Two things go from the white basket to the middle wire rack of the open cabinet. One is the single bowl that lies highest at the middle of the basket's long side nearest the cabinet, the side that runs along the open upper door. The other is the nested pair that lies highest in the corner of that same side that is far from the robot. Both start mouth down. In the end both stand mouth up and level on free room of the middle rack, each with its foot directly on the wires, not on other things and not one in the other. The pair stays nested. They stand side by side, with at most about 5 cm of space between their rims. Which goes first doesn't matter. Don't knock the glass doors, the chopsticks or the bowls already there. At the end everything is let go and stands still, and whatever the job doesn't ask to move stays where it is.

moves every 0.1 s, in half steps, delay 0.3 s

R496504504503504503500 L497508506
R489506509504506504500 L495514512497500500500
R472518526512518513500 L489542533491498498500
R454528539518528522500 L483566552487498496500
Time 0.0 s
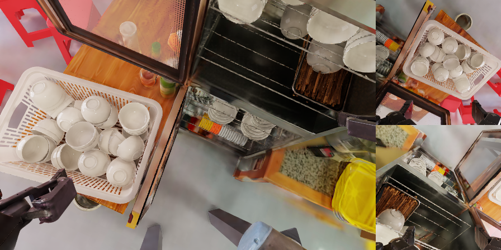C575 R590592282489588547403500477088 L450594248490588546403501476087

R430542558526544537492 L475602579481496494500
R411554573531554549492 L468630602477496493500
R391562583536560565487 L463654620471496493500
R382568587538562574487 L458670631468496490500
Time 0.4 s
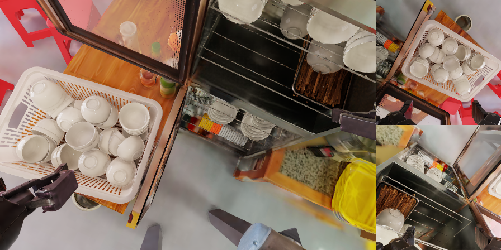C575 R588594285488585551401497483088 L449598252490589544403501475087

R372572587537556584486 L455680637465496491494
R366574581536552591490 L454684641465494491494
R361574572533544599488 L453686643465494491492
R359574565529536603491 L452688644465494491490
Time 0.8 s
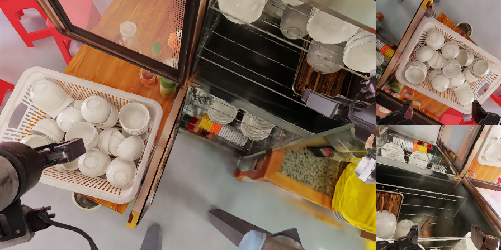C575 R575602297483571568405470508077 L445617267492595532404501473087

R356574554522528608489 L453688646465494491495
R354574547519520611491 L453688646465494491500
R350572535512510613489 L453688646465496491500
R349572528508504614491 L453688646467496489500
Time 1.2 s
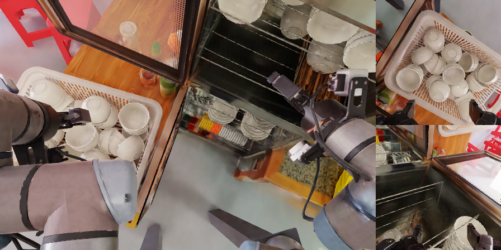C575 R561610306474554580423438517068 L440637282495598519404501471081

R344572519501494616489 L453688643467496489500
R342574512497488618491 L454690641467494489500
R339574503490480617489 L458686628470494492500
R338574498485472616491 L461684616471496493500
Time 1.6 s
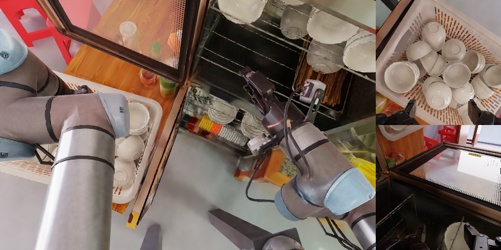C575 R544618312460533585459410516059 L434658300499600505405500469078

R338574489481466612489 L470668588478496494495
R339574485476458608491 L478654566483498495495
R342574479472452601489 L485622543490498496495
R343572478469448595491 L491596525493498499490
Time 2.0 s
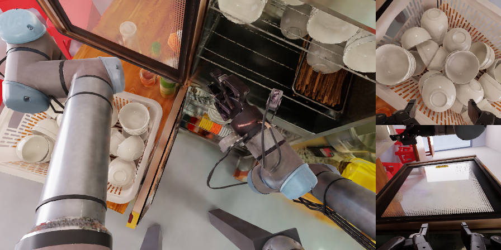C575 R523627314441509581510402518049 L429683317503600491406500467078

R353568476468446587491 L495562514
R364562475469448577493 L496538507
R391550478474456560494 L497522503
R414540482478464545500 L499512501500500500504
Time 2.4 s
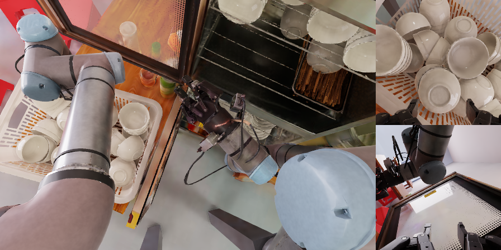C575 R506634312429491570541414531042 L427696322504599486406499466073

R444528488486476531500 L499506501500500500505
R467518492491484519500 L499504501500500500505
R483510495495492509500 L500504500500500500505
R491506498499496504500
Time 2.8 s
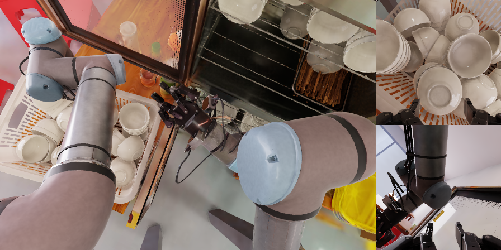C575 R492640310421478557555432549036 L427699323504599486406499466068

R494502497
R496502499
hold
hold
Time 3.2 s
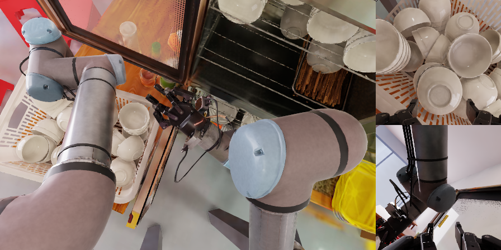C575 R489642309420475554556437553035 L427699323504599486406499466074

hold
hold
hold
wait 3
L500504500
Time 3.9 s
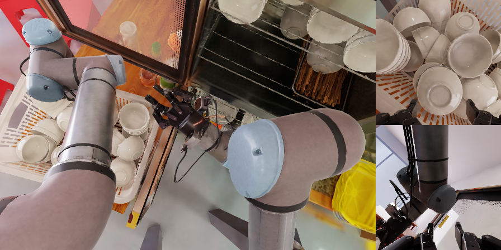C575 R489642309420474554556437553035 L427700323504599486406499466074

L500512500
L501530499
L501546496
L503558494
L504564493499500501500
L504558493
L504552493
L504540496
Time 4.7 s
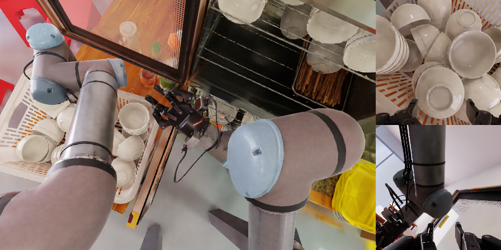C575 R489642309420474554556437553035 L427706322504599486406499466074

L504530496
L503520497
L501514499
L503508500500502500460
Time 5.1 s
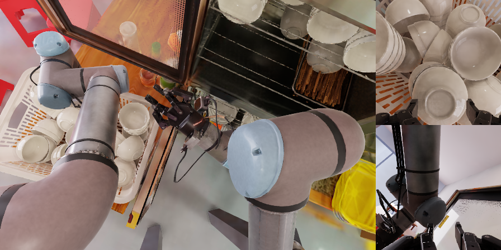C575 R489642309420474554556437553035 L427711321504599485406499466074

L501504501500502500460
L501502501500500500460
hold
L501500501501500501460
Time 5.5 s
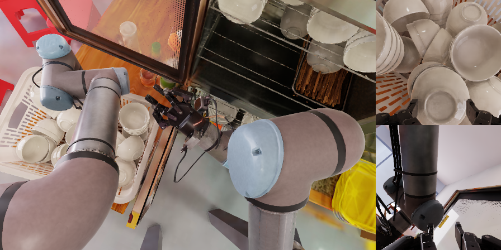C575 R489642309420474554556437553035 L427713321504599485406498466074

L503496497500500500460
L503496497500500500460
L501496499500500500460
L501496499
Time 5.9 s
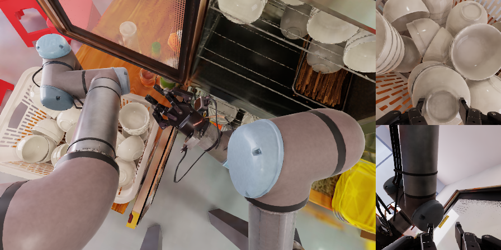C575 R489642309420474554556437553035 L427713322504599486406499466054

L501496499
L501496499
L501496499
L501492499
L501488501
L500472503
L500458506
L502430507
L505408507504500498490
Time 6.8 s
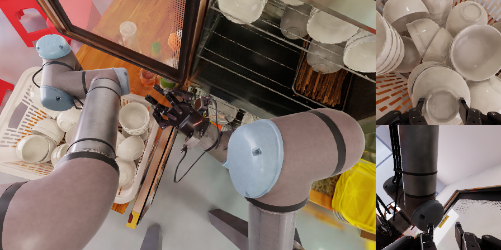C575 R489642309420474554556437553035 L428713321504599485406498466054

L514380499510500495490
L522360493514500491490
L539340481519500482490
L554326470523500475490
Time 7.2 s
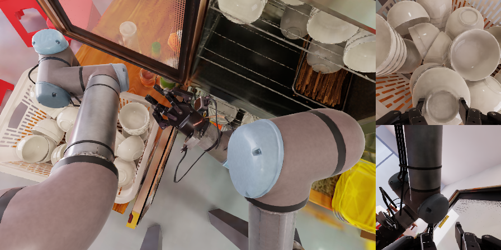C575 R489642309420474554556437553035 L428706321504599485406499466054

L570314461526500465490
L585306453527500457490
L596302446530500452490
L604298443531500447490
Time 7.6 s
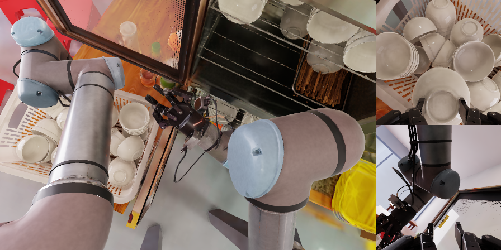C575 R489642309420474554556437553035 L433686319512599493406509466054

L609296441530500446490
L610296443529500443490
L603310445528500447490
L596324449526500450490
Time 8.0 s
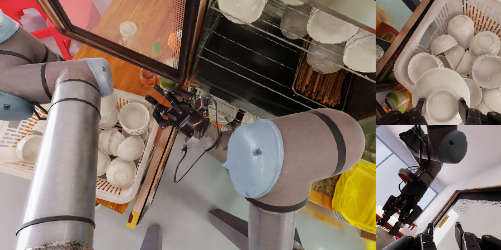C575 R489642309420474554556437553035 L443666314529596504410529468054

L577358459521500462490
L559388467517500469490
L538424478510500480490
L523452486506500487490
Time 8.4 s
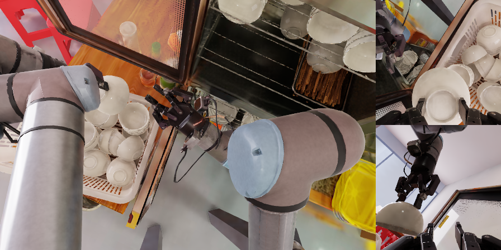C575 R489642309420474554556437553035 L455644307549586514419551473054

L512472492504500493490
L507484495
L503490497
L501492499
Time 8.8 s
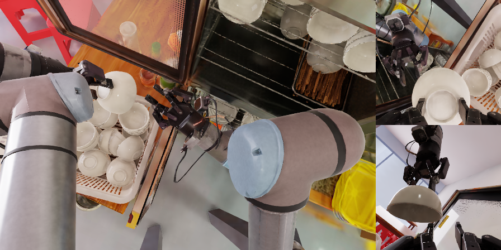C575 R489642309420474554556437553035 L461633304558579518425561476054

L501494499
L500494500
L500496500
L500496500
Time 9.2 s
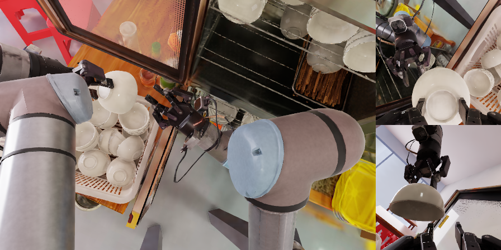C575 R489642309420474554556437553035 L462633304559579518425562476054

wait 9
R493496505
R485492508
R463484521
R444474530
R430468537
R424464540
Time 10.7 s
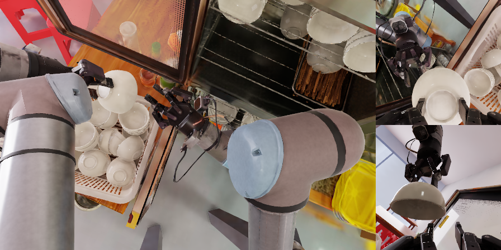C575 R488642310420474554556437553035 L462632304559579519425562476054

R430464534
R436466529
R449472521
R458476517
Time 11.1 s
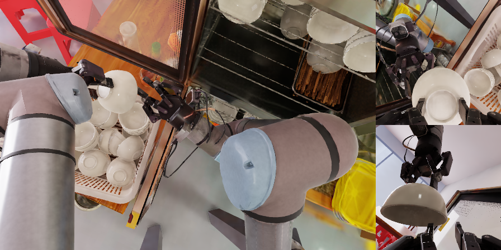C575 R480638314420474554556437553035 L462632304559579519425562476054

R472482510499500499466
R482488505499500499466
R489492503499500499466
R494494500
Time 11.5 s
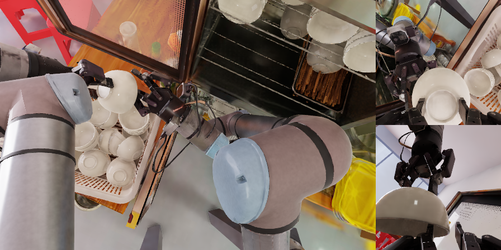C575 R474635316420474554556437554035 L462632304559579519425562476054

R497496500501500499476
R497498500501500499491
R499498499501500499491 L501500499500500500520
R499498499500500500492 L501498499500500500520
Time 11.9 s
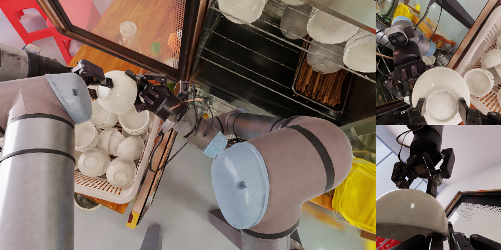C575 R473634317420475554556437554010 L461632304559579519425562476054

R501504499 L496494499500500500520
R504508496501498499492 L490492499500500500520
R515518495505498491492 L470482503499500501519
R527530494510498482492 L451472507
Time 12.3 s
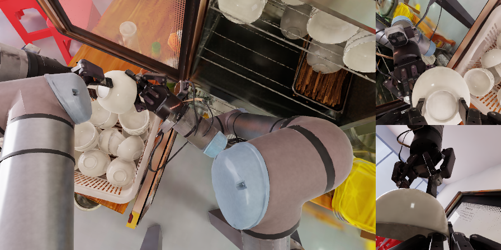C575 R473634317420475554555436554009 L461632304559579519425562476054

R542536495518500465492 L420480517496498504500
R552538496527500449492 L395492524492498509500
R562530496534498431492 L366524539487496515500
R566524498542498420492 L347552548481496521500
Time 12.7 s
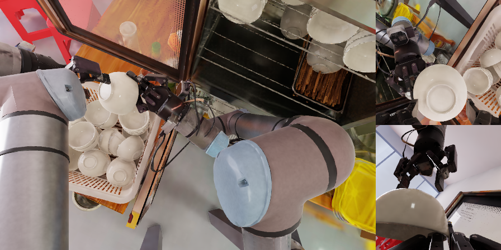C575 R475636317418478553552432552009 L458629305558579519425561476074

R571520499546496410492 L332584559477494525500
R574516499549496407492 L322608567475494528500
R574514499550496402492 L317624573472492531500
R575514500550496402492 L314634576471492533500
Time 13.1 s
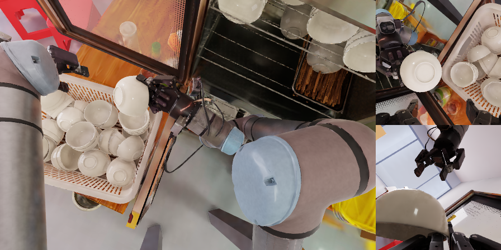C575 R482640317414495551529413541009 L442632310553584515421555471074

R575514500551496401492 L314638576469492531500
R576516498550496399492 L313640574469492531500
R576516498550496399492 L313640574469492531500
R578516500551496398492 L313640574469492534500
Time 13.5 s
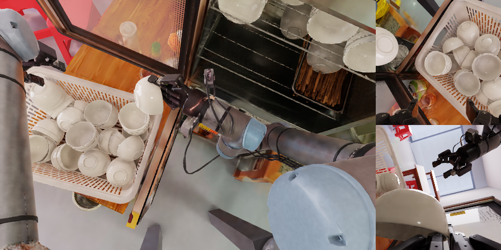C575 R491641317417519552491403521009 L420647319541591507416541463074

R579516501551496398492 L320642573471492533500
R581514500551496398493 L327642568472492531500
R591514501550496399493 L353646556475494526500
R602514500550496399493 L379648545477494520500
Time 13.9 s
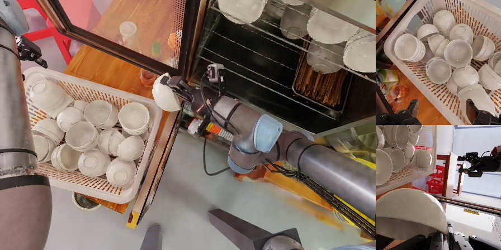C575 R500643318429540558451413501008 L397663328529596496413524457074

R630516501548498401493 L415642529481496512500
R656518502547498402493 L444636517483498507500
R684520504546498404493 L468612509487498502500
R707522505546498407493 L482590502492500500500
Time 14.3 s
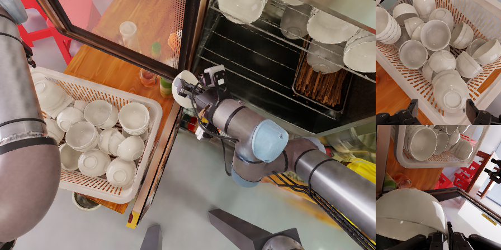C575 R509644318445552566423437486008 L382678335520597488413512453074

R707520505542498414493 L492560500494500500500
R700520504538498421493 L496538499
R664516502530500436493 L497522497
R630512501524500449493 L499512499
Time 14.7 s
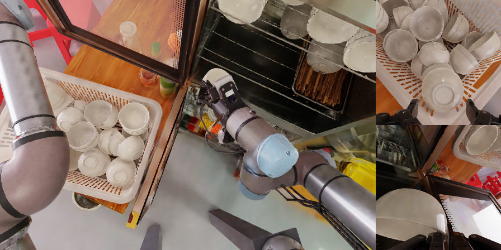C575 R533647319469555577405481476008 L377693337518597482413508452074

R586510499517500466493 L499506499
R552508498510500480493 L499506499
R528504498505500488493 L499506499
R514502499 L499504499
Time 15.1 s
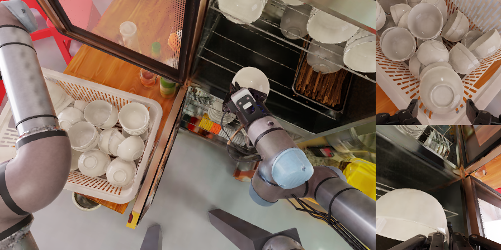C575 R550648319481552584403506475008 L376695337518597482413507452074

R507502501
R503502500
hold
L500504497
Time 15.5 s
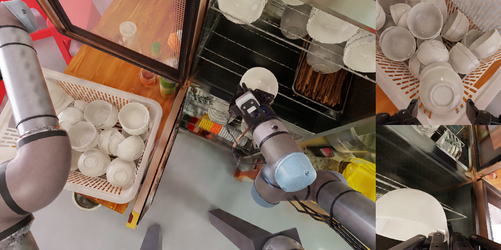C575 R555649319485550585404514475008 L376695337518597482413507452074

L500504497
hold
hold
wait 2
L499496501
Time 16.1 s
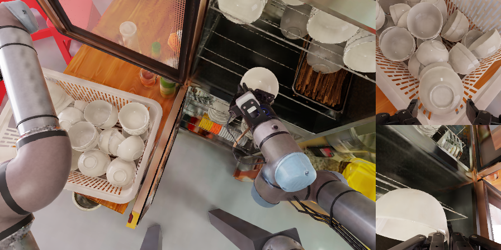C575 R555649319485550585404514475008 L376696336518597481413507452074

L500494503
L500494503
R509500508 L500494503
R515500516499498499493
R535502536497498497493
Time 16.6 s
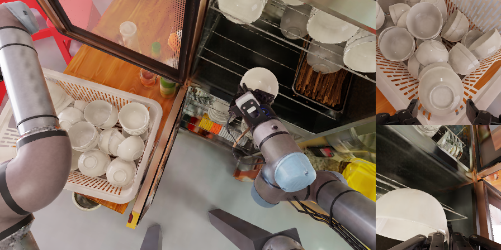C575 R555649319485550585404514475008 L376696336518597481413507452074

R553502555494496495493
R569504573494494492493
R583506585491494489493
R584510589491494489493 L501510499
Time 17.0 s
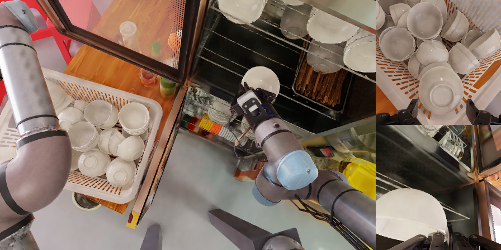C575 R558650322485551585405515474008 L376695337518597482413507452074

R583514593492494491493 L503516497
R572526588493496493493 L504534493499500499500
R561534584494498497493 L505546491
R548546575493498499493 L506552490500500497500
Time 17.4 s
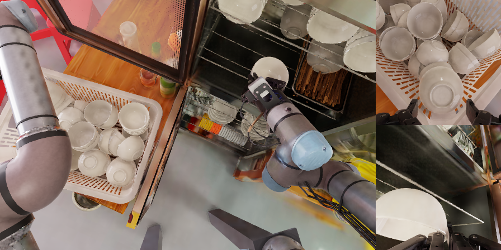C575 R567651332485555582406518471008 L376696337518597482413507452074

R538554566493498502493 L506556490
R528560552489500503493 L506552490
R519562541486500506493 L506544490
R514558529486500506493 L502534491
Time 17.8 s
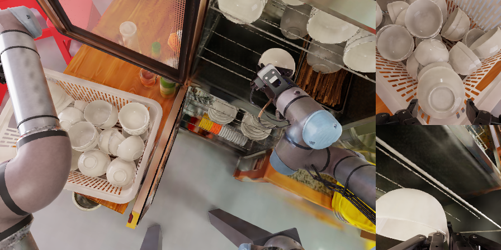C575 R573654340485557581406518470008 L377701336518596481413507452074

R510554519486500506493 L503524494
R506542514489500506493 L501516496
R503532508492500503493 L500510497
R503520505495500503527 L500504497499500499460
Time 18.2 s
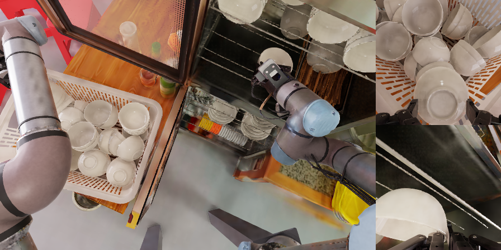C575 R576661345484560578406515469008 L378707335519596481413508452074

R502512504496500502527 L500500497499500499460
R501506501499500501527 L500498500499500499460
R501502501499500501527 L500502497
R501500501500500500520 L500506497500500500460
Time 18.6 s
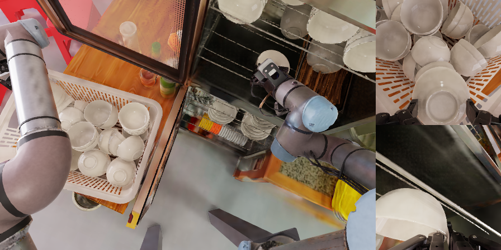C575 R577666347483563575406512468008 L378708334519596481413508452074

L500506497500500500460
L500506497500500500460
L500504497500500500460
L500504497
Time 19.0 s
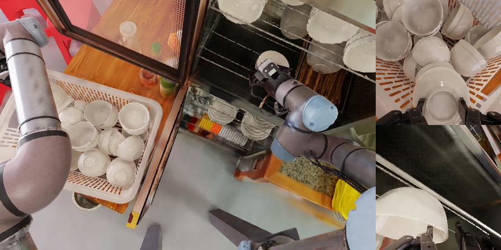C575 R577666347482563575406512468035 L378708334519596481413508452053

L500504497
L500504497
L500504497
L501504499
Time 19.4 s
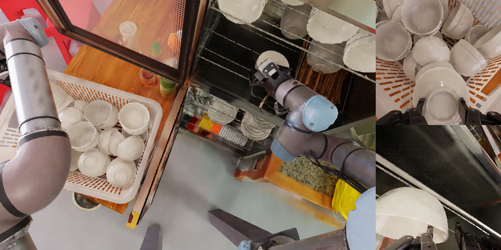C575 R577666347482563575406512468034 L378708334519596481413508452053

R501496496 L499500499
R502490491 L497494500
R506472476 L496478502
R508454458 L495462506
R503438430 L499438504503500500490
R499428408 L504416501506500500490
R476430385499500504500 L526394489511500497490
R454436371496500507500 L546368482515502495490
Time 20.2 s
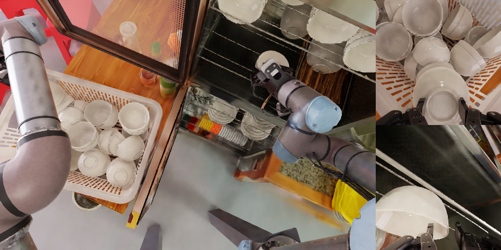C575 R578663344483563575406512468034 L378705335519596481413508452053

R407450382490502520500 L577358467521502492490
R368460398485504529500 L604354456522504487490
R329470425477506544500 L636354444526504483490
R306476444472506555500 L656358436527506479490
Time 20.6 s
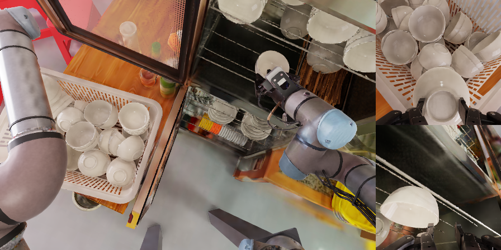C575 R575654331481564575406510468034 L381693333521597485413511452053

R303480453464508570500 L674362428527506476490
R309480458459510579500 L686364424527508473490
R325482453454510588500 L692366423528508471490
R338484450451512593500 L697366421528508471490
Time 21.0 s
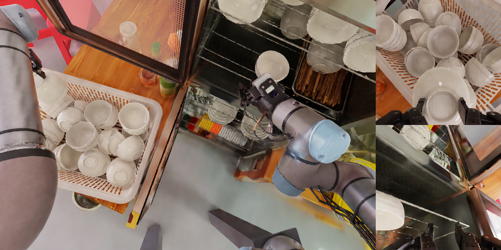C575 R554651322471566569405489470034 L397675327528596494413522455053

R348486448447512598500 L698366419528508471490
R354486445448512601500 L698366419527508470490
R359484444446512602500 L697368421527508470490
R362484444446510602500 L697368421527508470490
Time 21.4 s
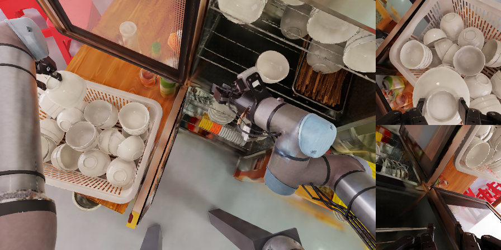C575 R533649317449563559415450480034 L420659318539592504416537461053

R374486449446510602500 L684378426525508472490
R383486454446510602500 L672386431524506473490
R400490465446510602500 L637408443520506478490
R415492472446510602500 L608426454516504482490
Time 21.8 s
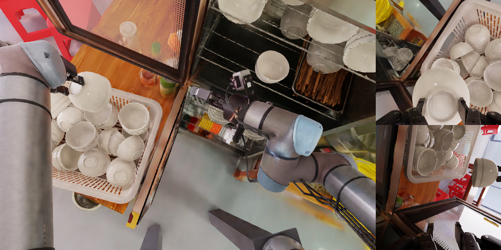C575 R516647311428548550444417499034 L443644309550586512420551469053

R427494480448510604500 L570452469511502488490
R435496485448510604500 L544470480507502493490
R438498488446510605500 L525484490
R440498489445510609500 L512492495
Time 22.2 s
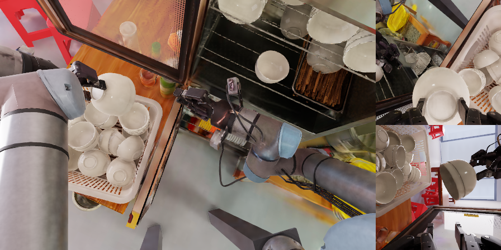C575 R506645308416528547478404518034 L458634303557580517424559474053

R441498491444510611500 L507494498
R441498491444510614500 L504496498
R449498492451508603500 L504498498
R456496490457506590500 L503498497
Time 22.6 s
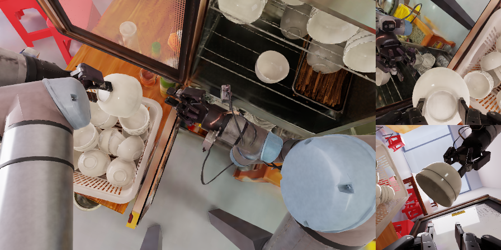C575 R499645308413503548518409537034 L462631302559579519425562476053

R470496489470502567500
R482498490481500542500
R491498492490500523500
R496500496495500512500
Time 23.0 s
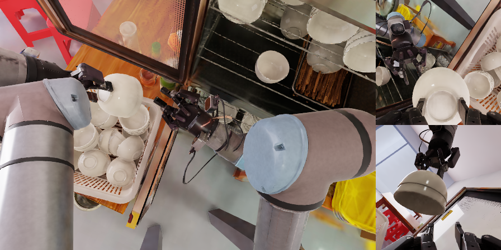C575 R493645308418479554552432552034 L462631301559579519425562476053

R497500497497500506500
hold
hold
hold
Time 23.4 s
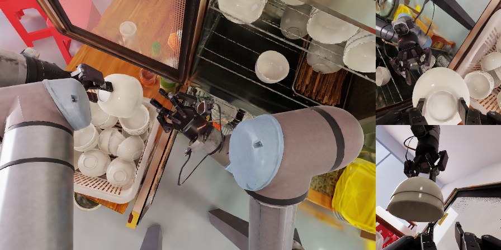C575 R492644307421474555558439554034 L462631301559579519425562476053

hold
R493496502
R486494506
R466486518
R448480528499502499500
R437472535
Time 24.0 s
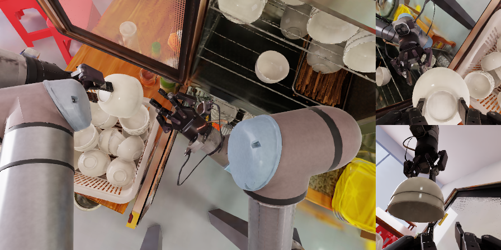C575 R491644307421473555558440554034 L462631301559579519425562476053

R430468537
R435468533
R442468529
R453472522
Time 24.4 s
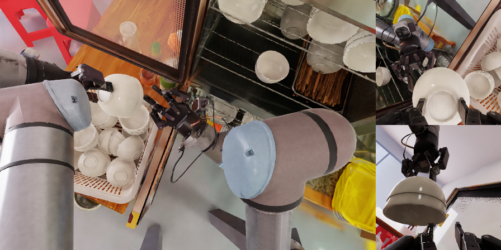C575 R485642311421474556558440555034 L462631301559579519425562476053

R464476516
R475480510499500499466
R483484507499500499466
R490488502499500499466
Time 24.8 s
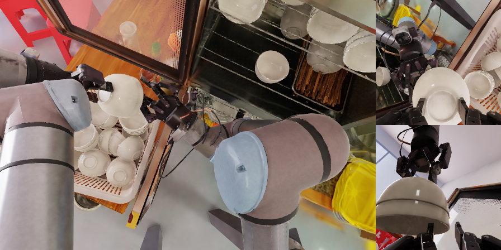C575 R479640314421474556558440555034 L462631301559579519425562476053

R496492502
R497494500500500500476
R497496497500500500492
R497496497500500500492 L501498501500500500521
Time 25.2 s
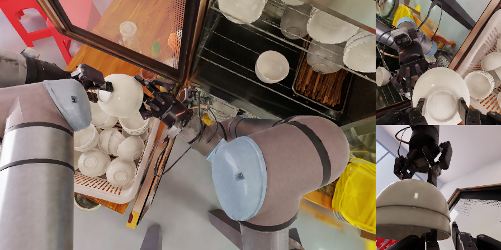C575 R477638315421475556558440555017 L462631301559579519425562476053

R497496497500500500492 L501498501500500500521
R500502497 L497494500500500500522
R504508496503498497492 L496492499500500500522
R514518494506498490492 L487480496500500500524
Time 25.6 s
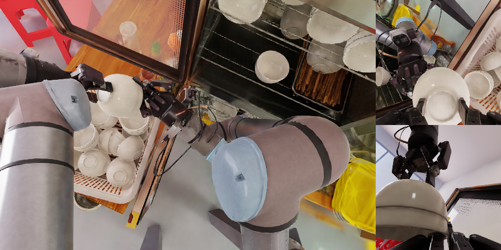C575 R477638315422475557559440555008 L462631301559579519425562476053

R527526494512500481492 L477472493500500500508
R539530495521500465492 L465454488500500500508
R549530496530498449492 L455442484500500500508
R556522497539498433492 L451434483500500500509
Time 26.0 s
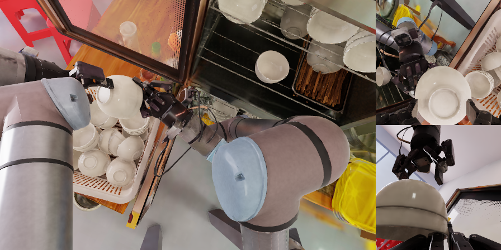C575 R478639314421476556557438554008 L461630301559579519425562476074

R559514499547498421492 L451434483500500500508
R562508499552496412492 L457442485500500500507
R564504501556496408492 L465452488501500501505
R564502501556496405492 L477468490
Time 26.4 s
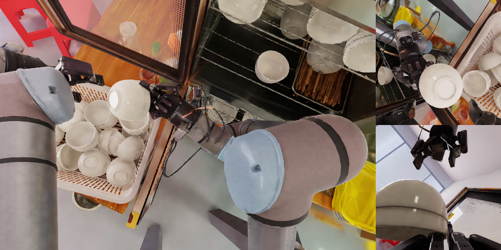C575 R483643314416487553541421545008 L456623300559579518425562476082

R567502500557496403492 L485480492
R567502500557496403492 L491488495
R567502500557494403492 L494494497
R567502500557494400492 L494496497
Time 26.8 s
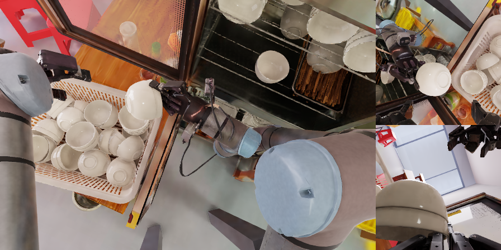C575 R491643315415509552506403525008 L453618298559579519425562476087

R567502500557494400492 L497498497
R567502500557496400492 L497498497
R569504500557496400492
R571504502557496400492
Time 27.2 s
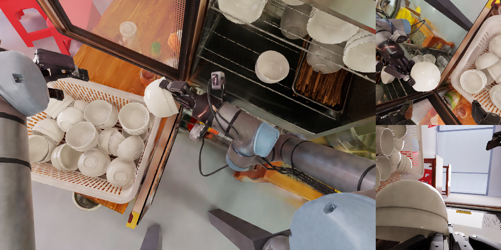C575 R498643316421527555471404505008 L452617298559579519425562476087

R575502506557496400492
R586502512555496402492
R594502517555496402492
R608504526555496402492
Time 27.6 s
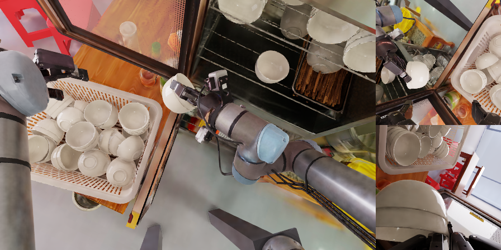C575 R507644316437544564431430481008 L452617298559579519425562476087

R615504533555498402492
R614504535552498409492
R610502536549498415492
R589504529539498430492
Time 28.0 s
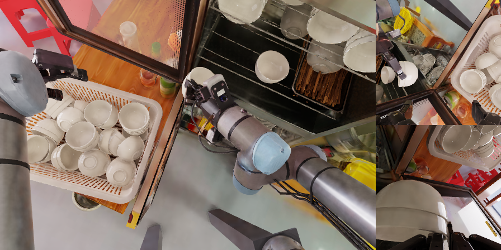C575 R518645319456550574411469468008 L452617298558579519425561476087

R575504524531500444492
R549502514519500464492
R530500508512500478492
R517500505506500490492
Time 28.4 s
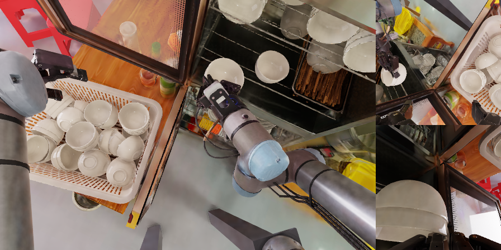C575 R530645323472547584407506465008 L452617298558579519425561476087

R509500502503500494492
R506500500
hold
hold
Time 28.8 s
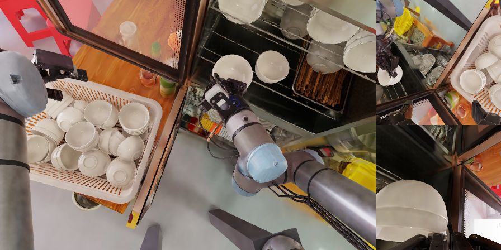C575 R534645324476545586408516465008 L452617298558579519425561476087

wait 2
R505500510
R507498519
R511498548
R515498573
R523500598
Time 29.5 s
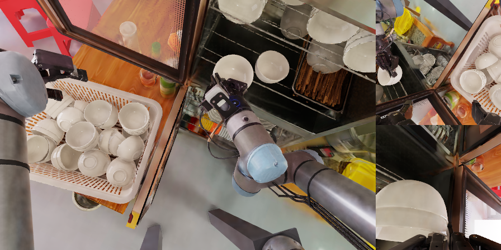C575 R534646324476546586408517466008 L452617298558579519425561476087

R528502613
R531506619500500503492
R532510620
R532522612497500503492
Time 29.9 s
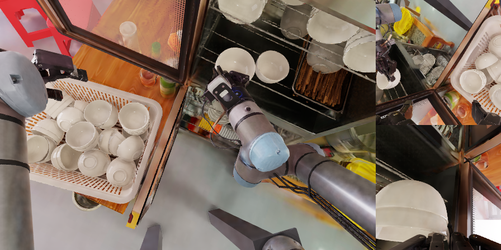C575 R536645332476545586408517466008 L452617298558579519425561476087

R531532600
R530544586493500505492
R527552575489500506492
R523558561482500508492
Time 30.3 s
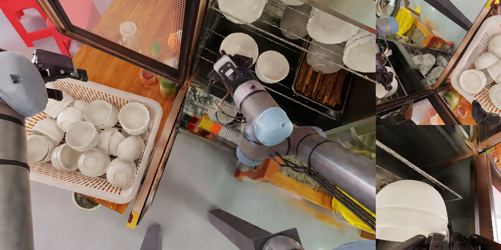C575 R540647347476546586407516466008 L452617298558579519425561476087

R520562550477500511492
R515558537477500511492
R510552528477500511492
R507542519481500510492
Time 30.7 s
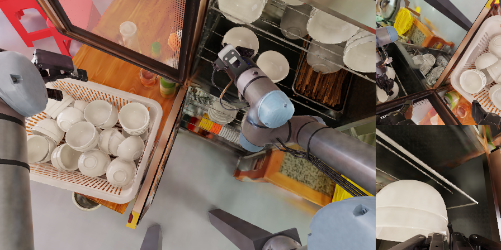C575 R543652355475549584407513465008 L452617298558579519425561476087

R504532514486500506492
R503522508490500505526
R500514506495500503526
R500510503497500503526
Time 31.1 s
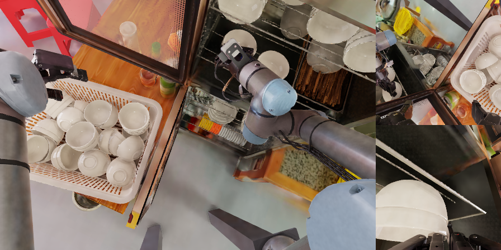C575 R545658358473555579407506464008 L452617298558579519425561476087

R500506503499500501526
R501500499499500501520
R503494494
R505482483
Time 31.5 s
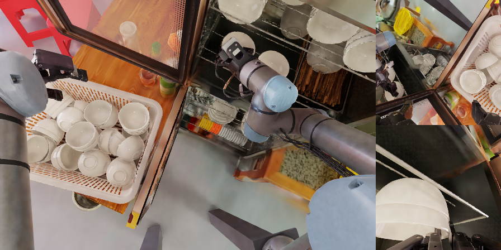C575 R545660359472557577407503464031 L452617298558579519425561476087

R510468471
R511454451
R512442436
R505440410
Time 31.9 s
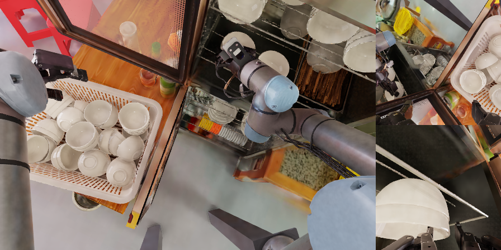C575 R546659358472557577407503464034 L452617298558579519425561476087

R498440388
R485450366500500500518
R473458350500500500518
R463468346500500500540
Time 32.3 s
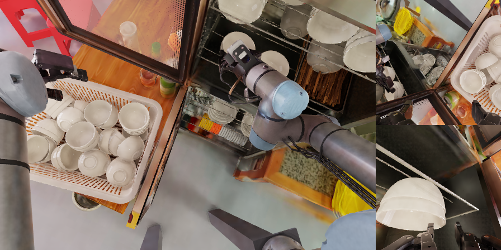C575 R547653351472557577407503464034 L452617298558579519425561476087

R459476348500500500540
R462482372500500500540
R467486393500500500536
R478492429500500500527
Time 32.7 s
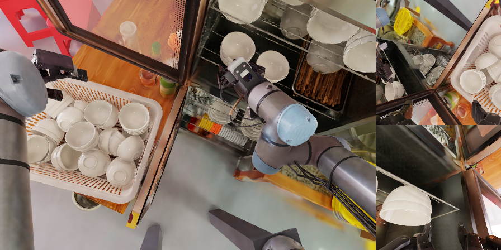C575 R544647332472557577407503464052 L452617298558579519425561476087

R486496455500500500514
R492498476500500500509
R495498488
R497498495
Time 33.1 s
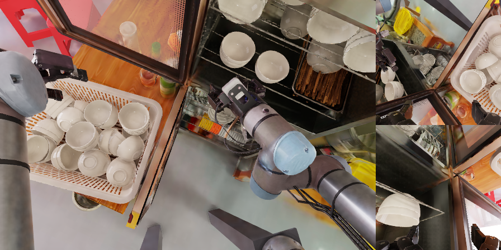C575 R540646320472557577407503464086 L452617298558579519425561476087

hold
hold
hold
hold
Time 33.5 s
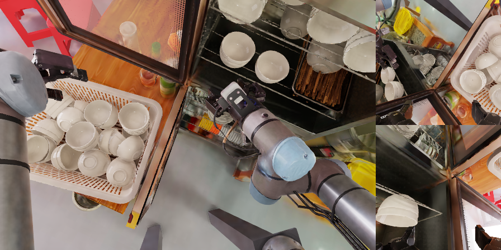C575 R540646319472557577407503464088 L452617298558579519425561476087

hold
hold
hold
hold
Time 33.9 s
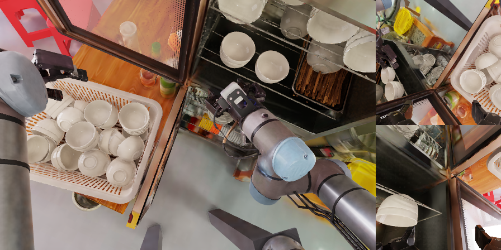C575 R540646319472557577407503464088 L452617298558579519425561476087

hold
hold
hold
hold
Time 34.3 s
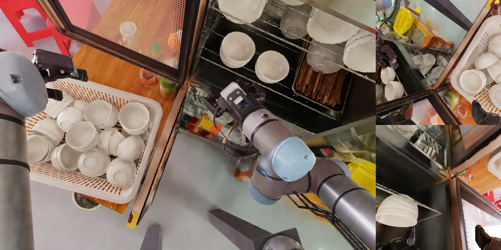C575 R540646319472557577407503464088 L452617298558579519425561476087

hold
hold
hold
hold
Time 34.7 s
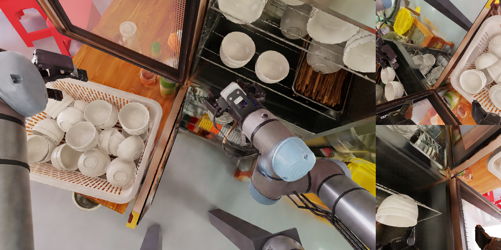C575 R540646319472557577407503464088 L452617298558579519425561476087

done
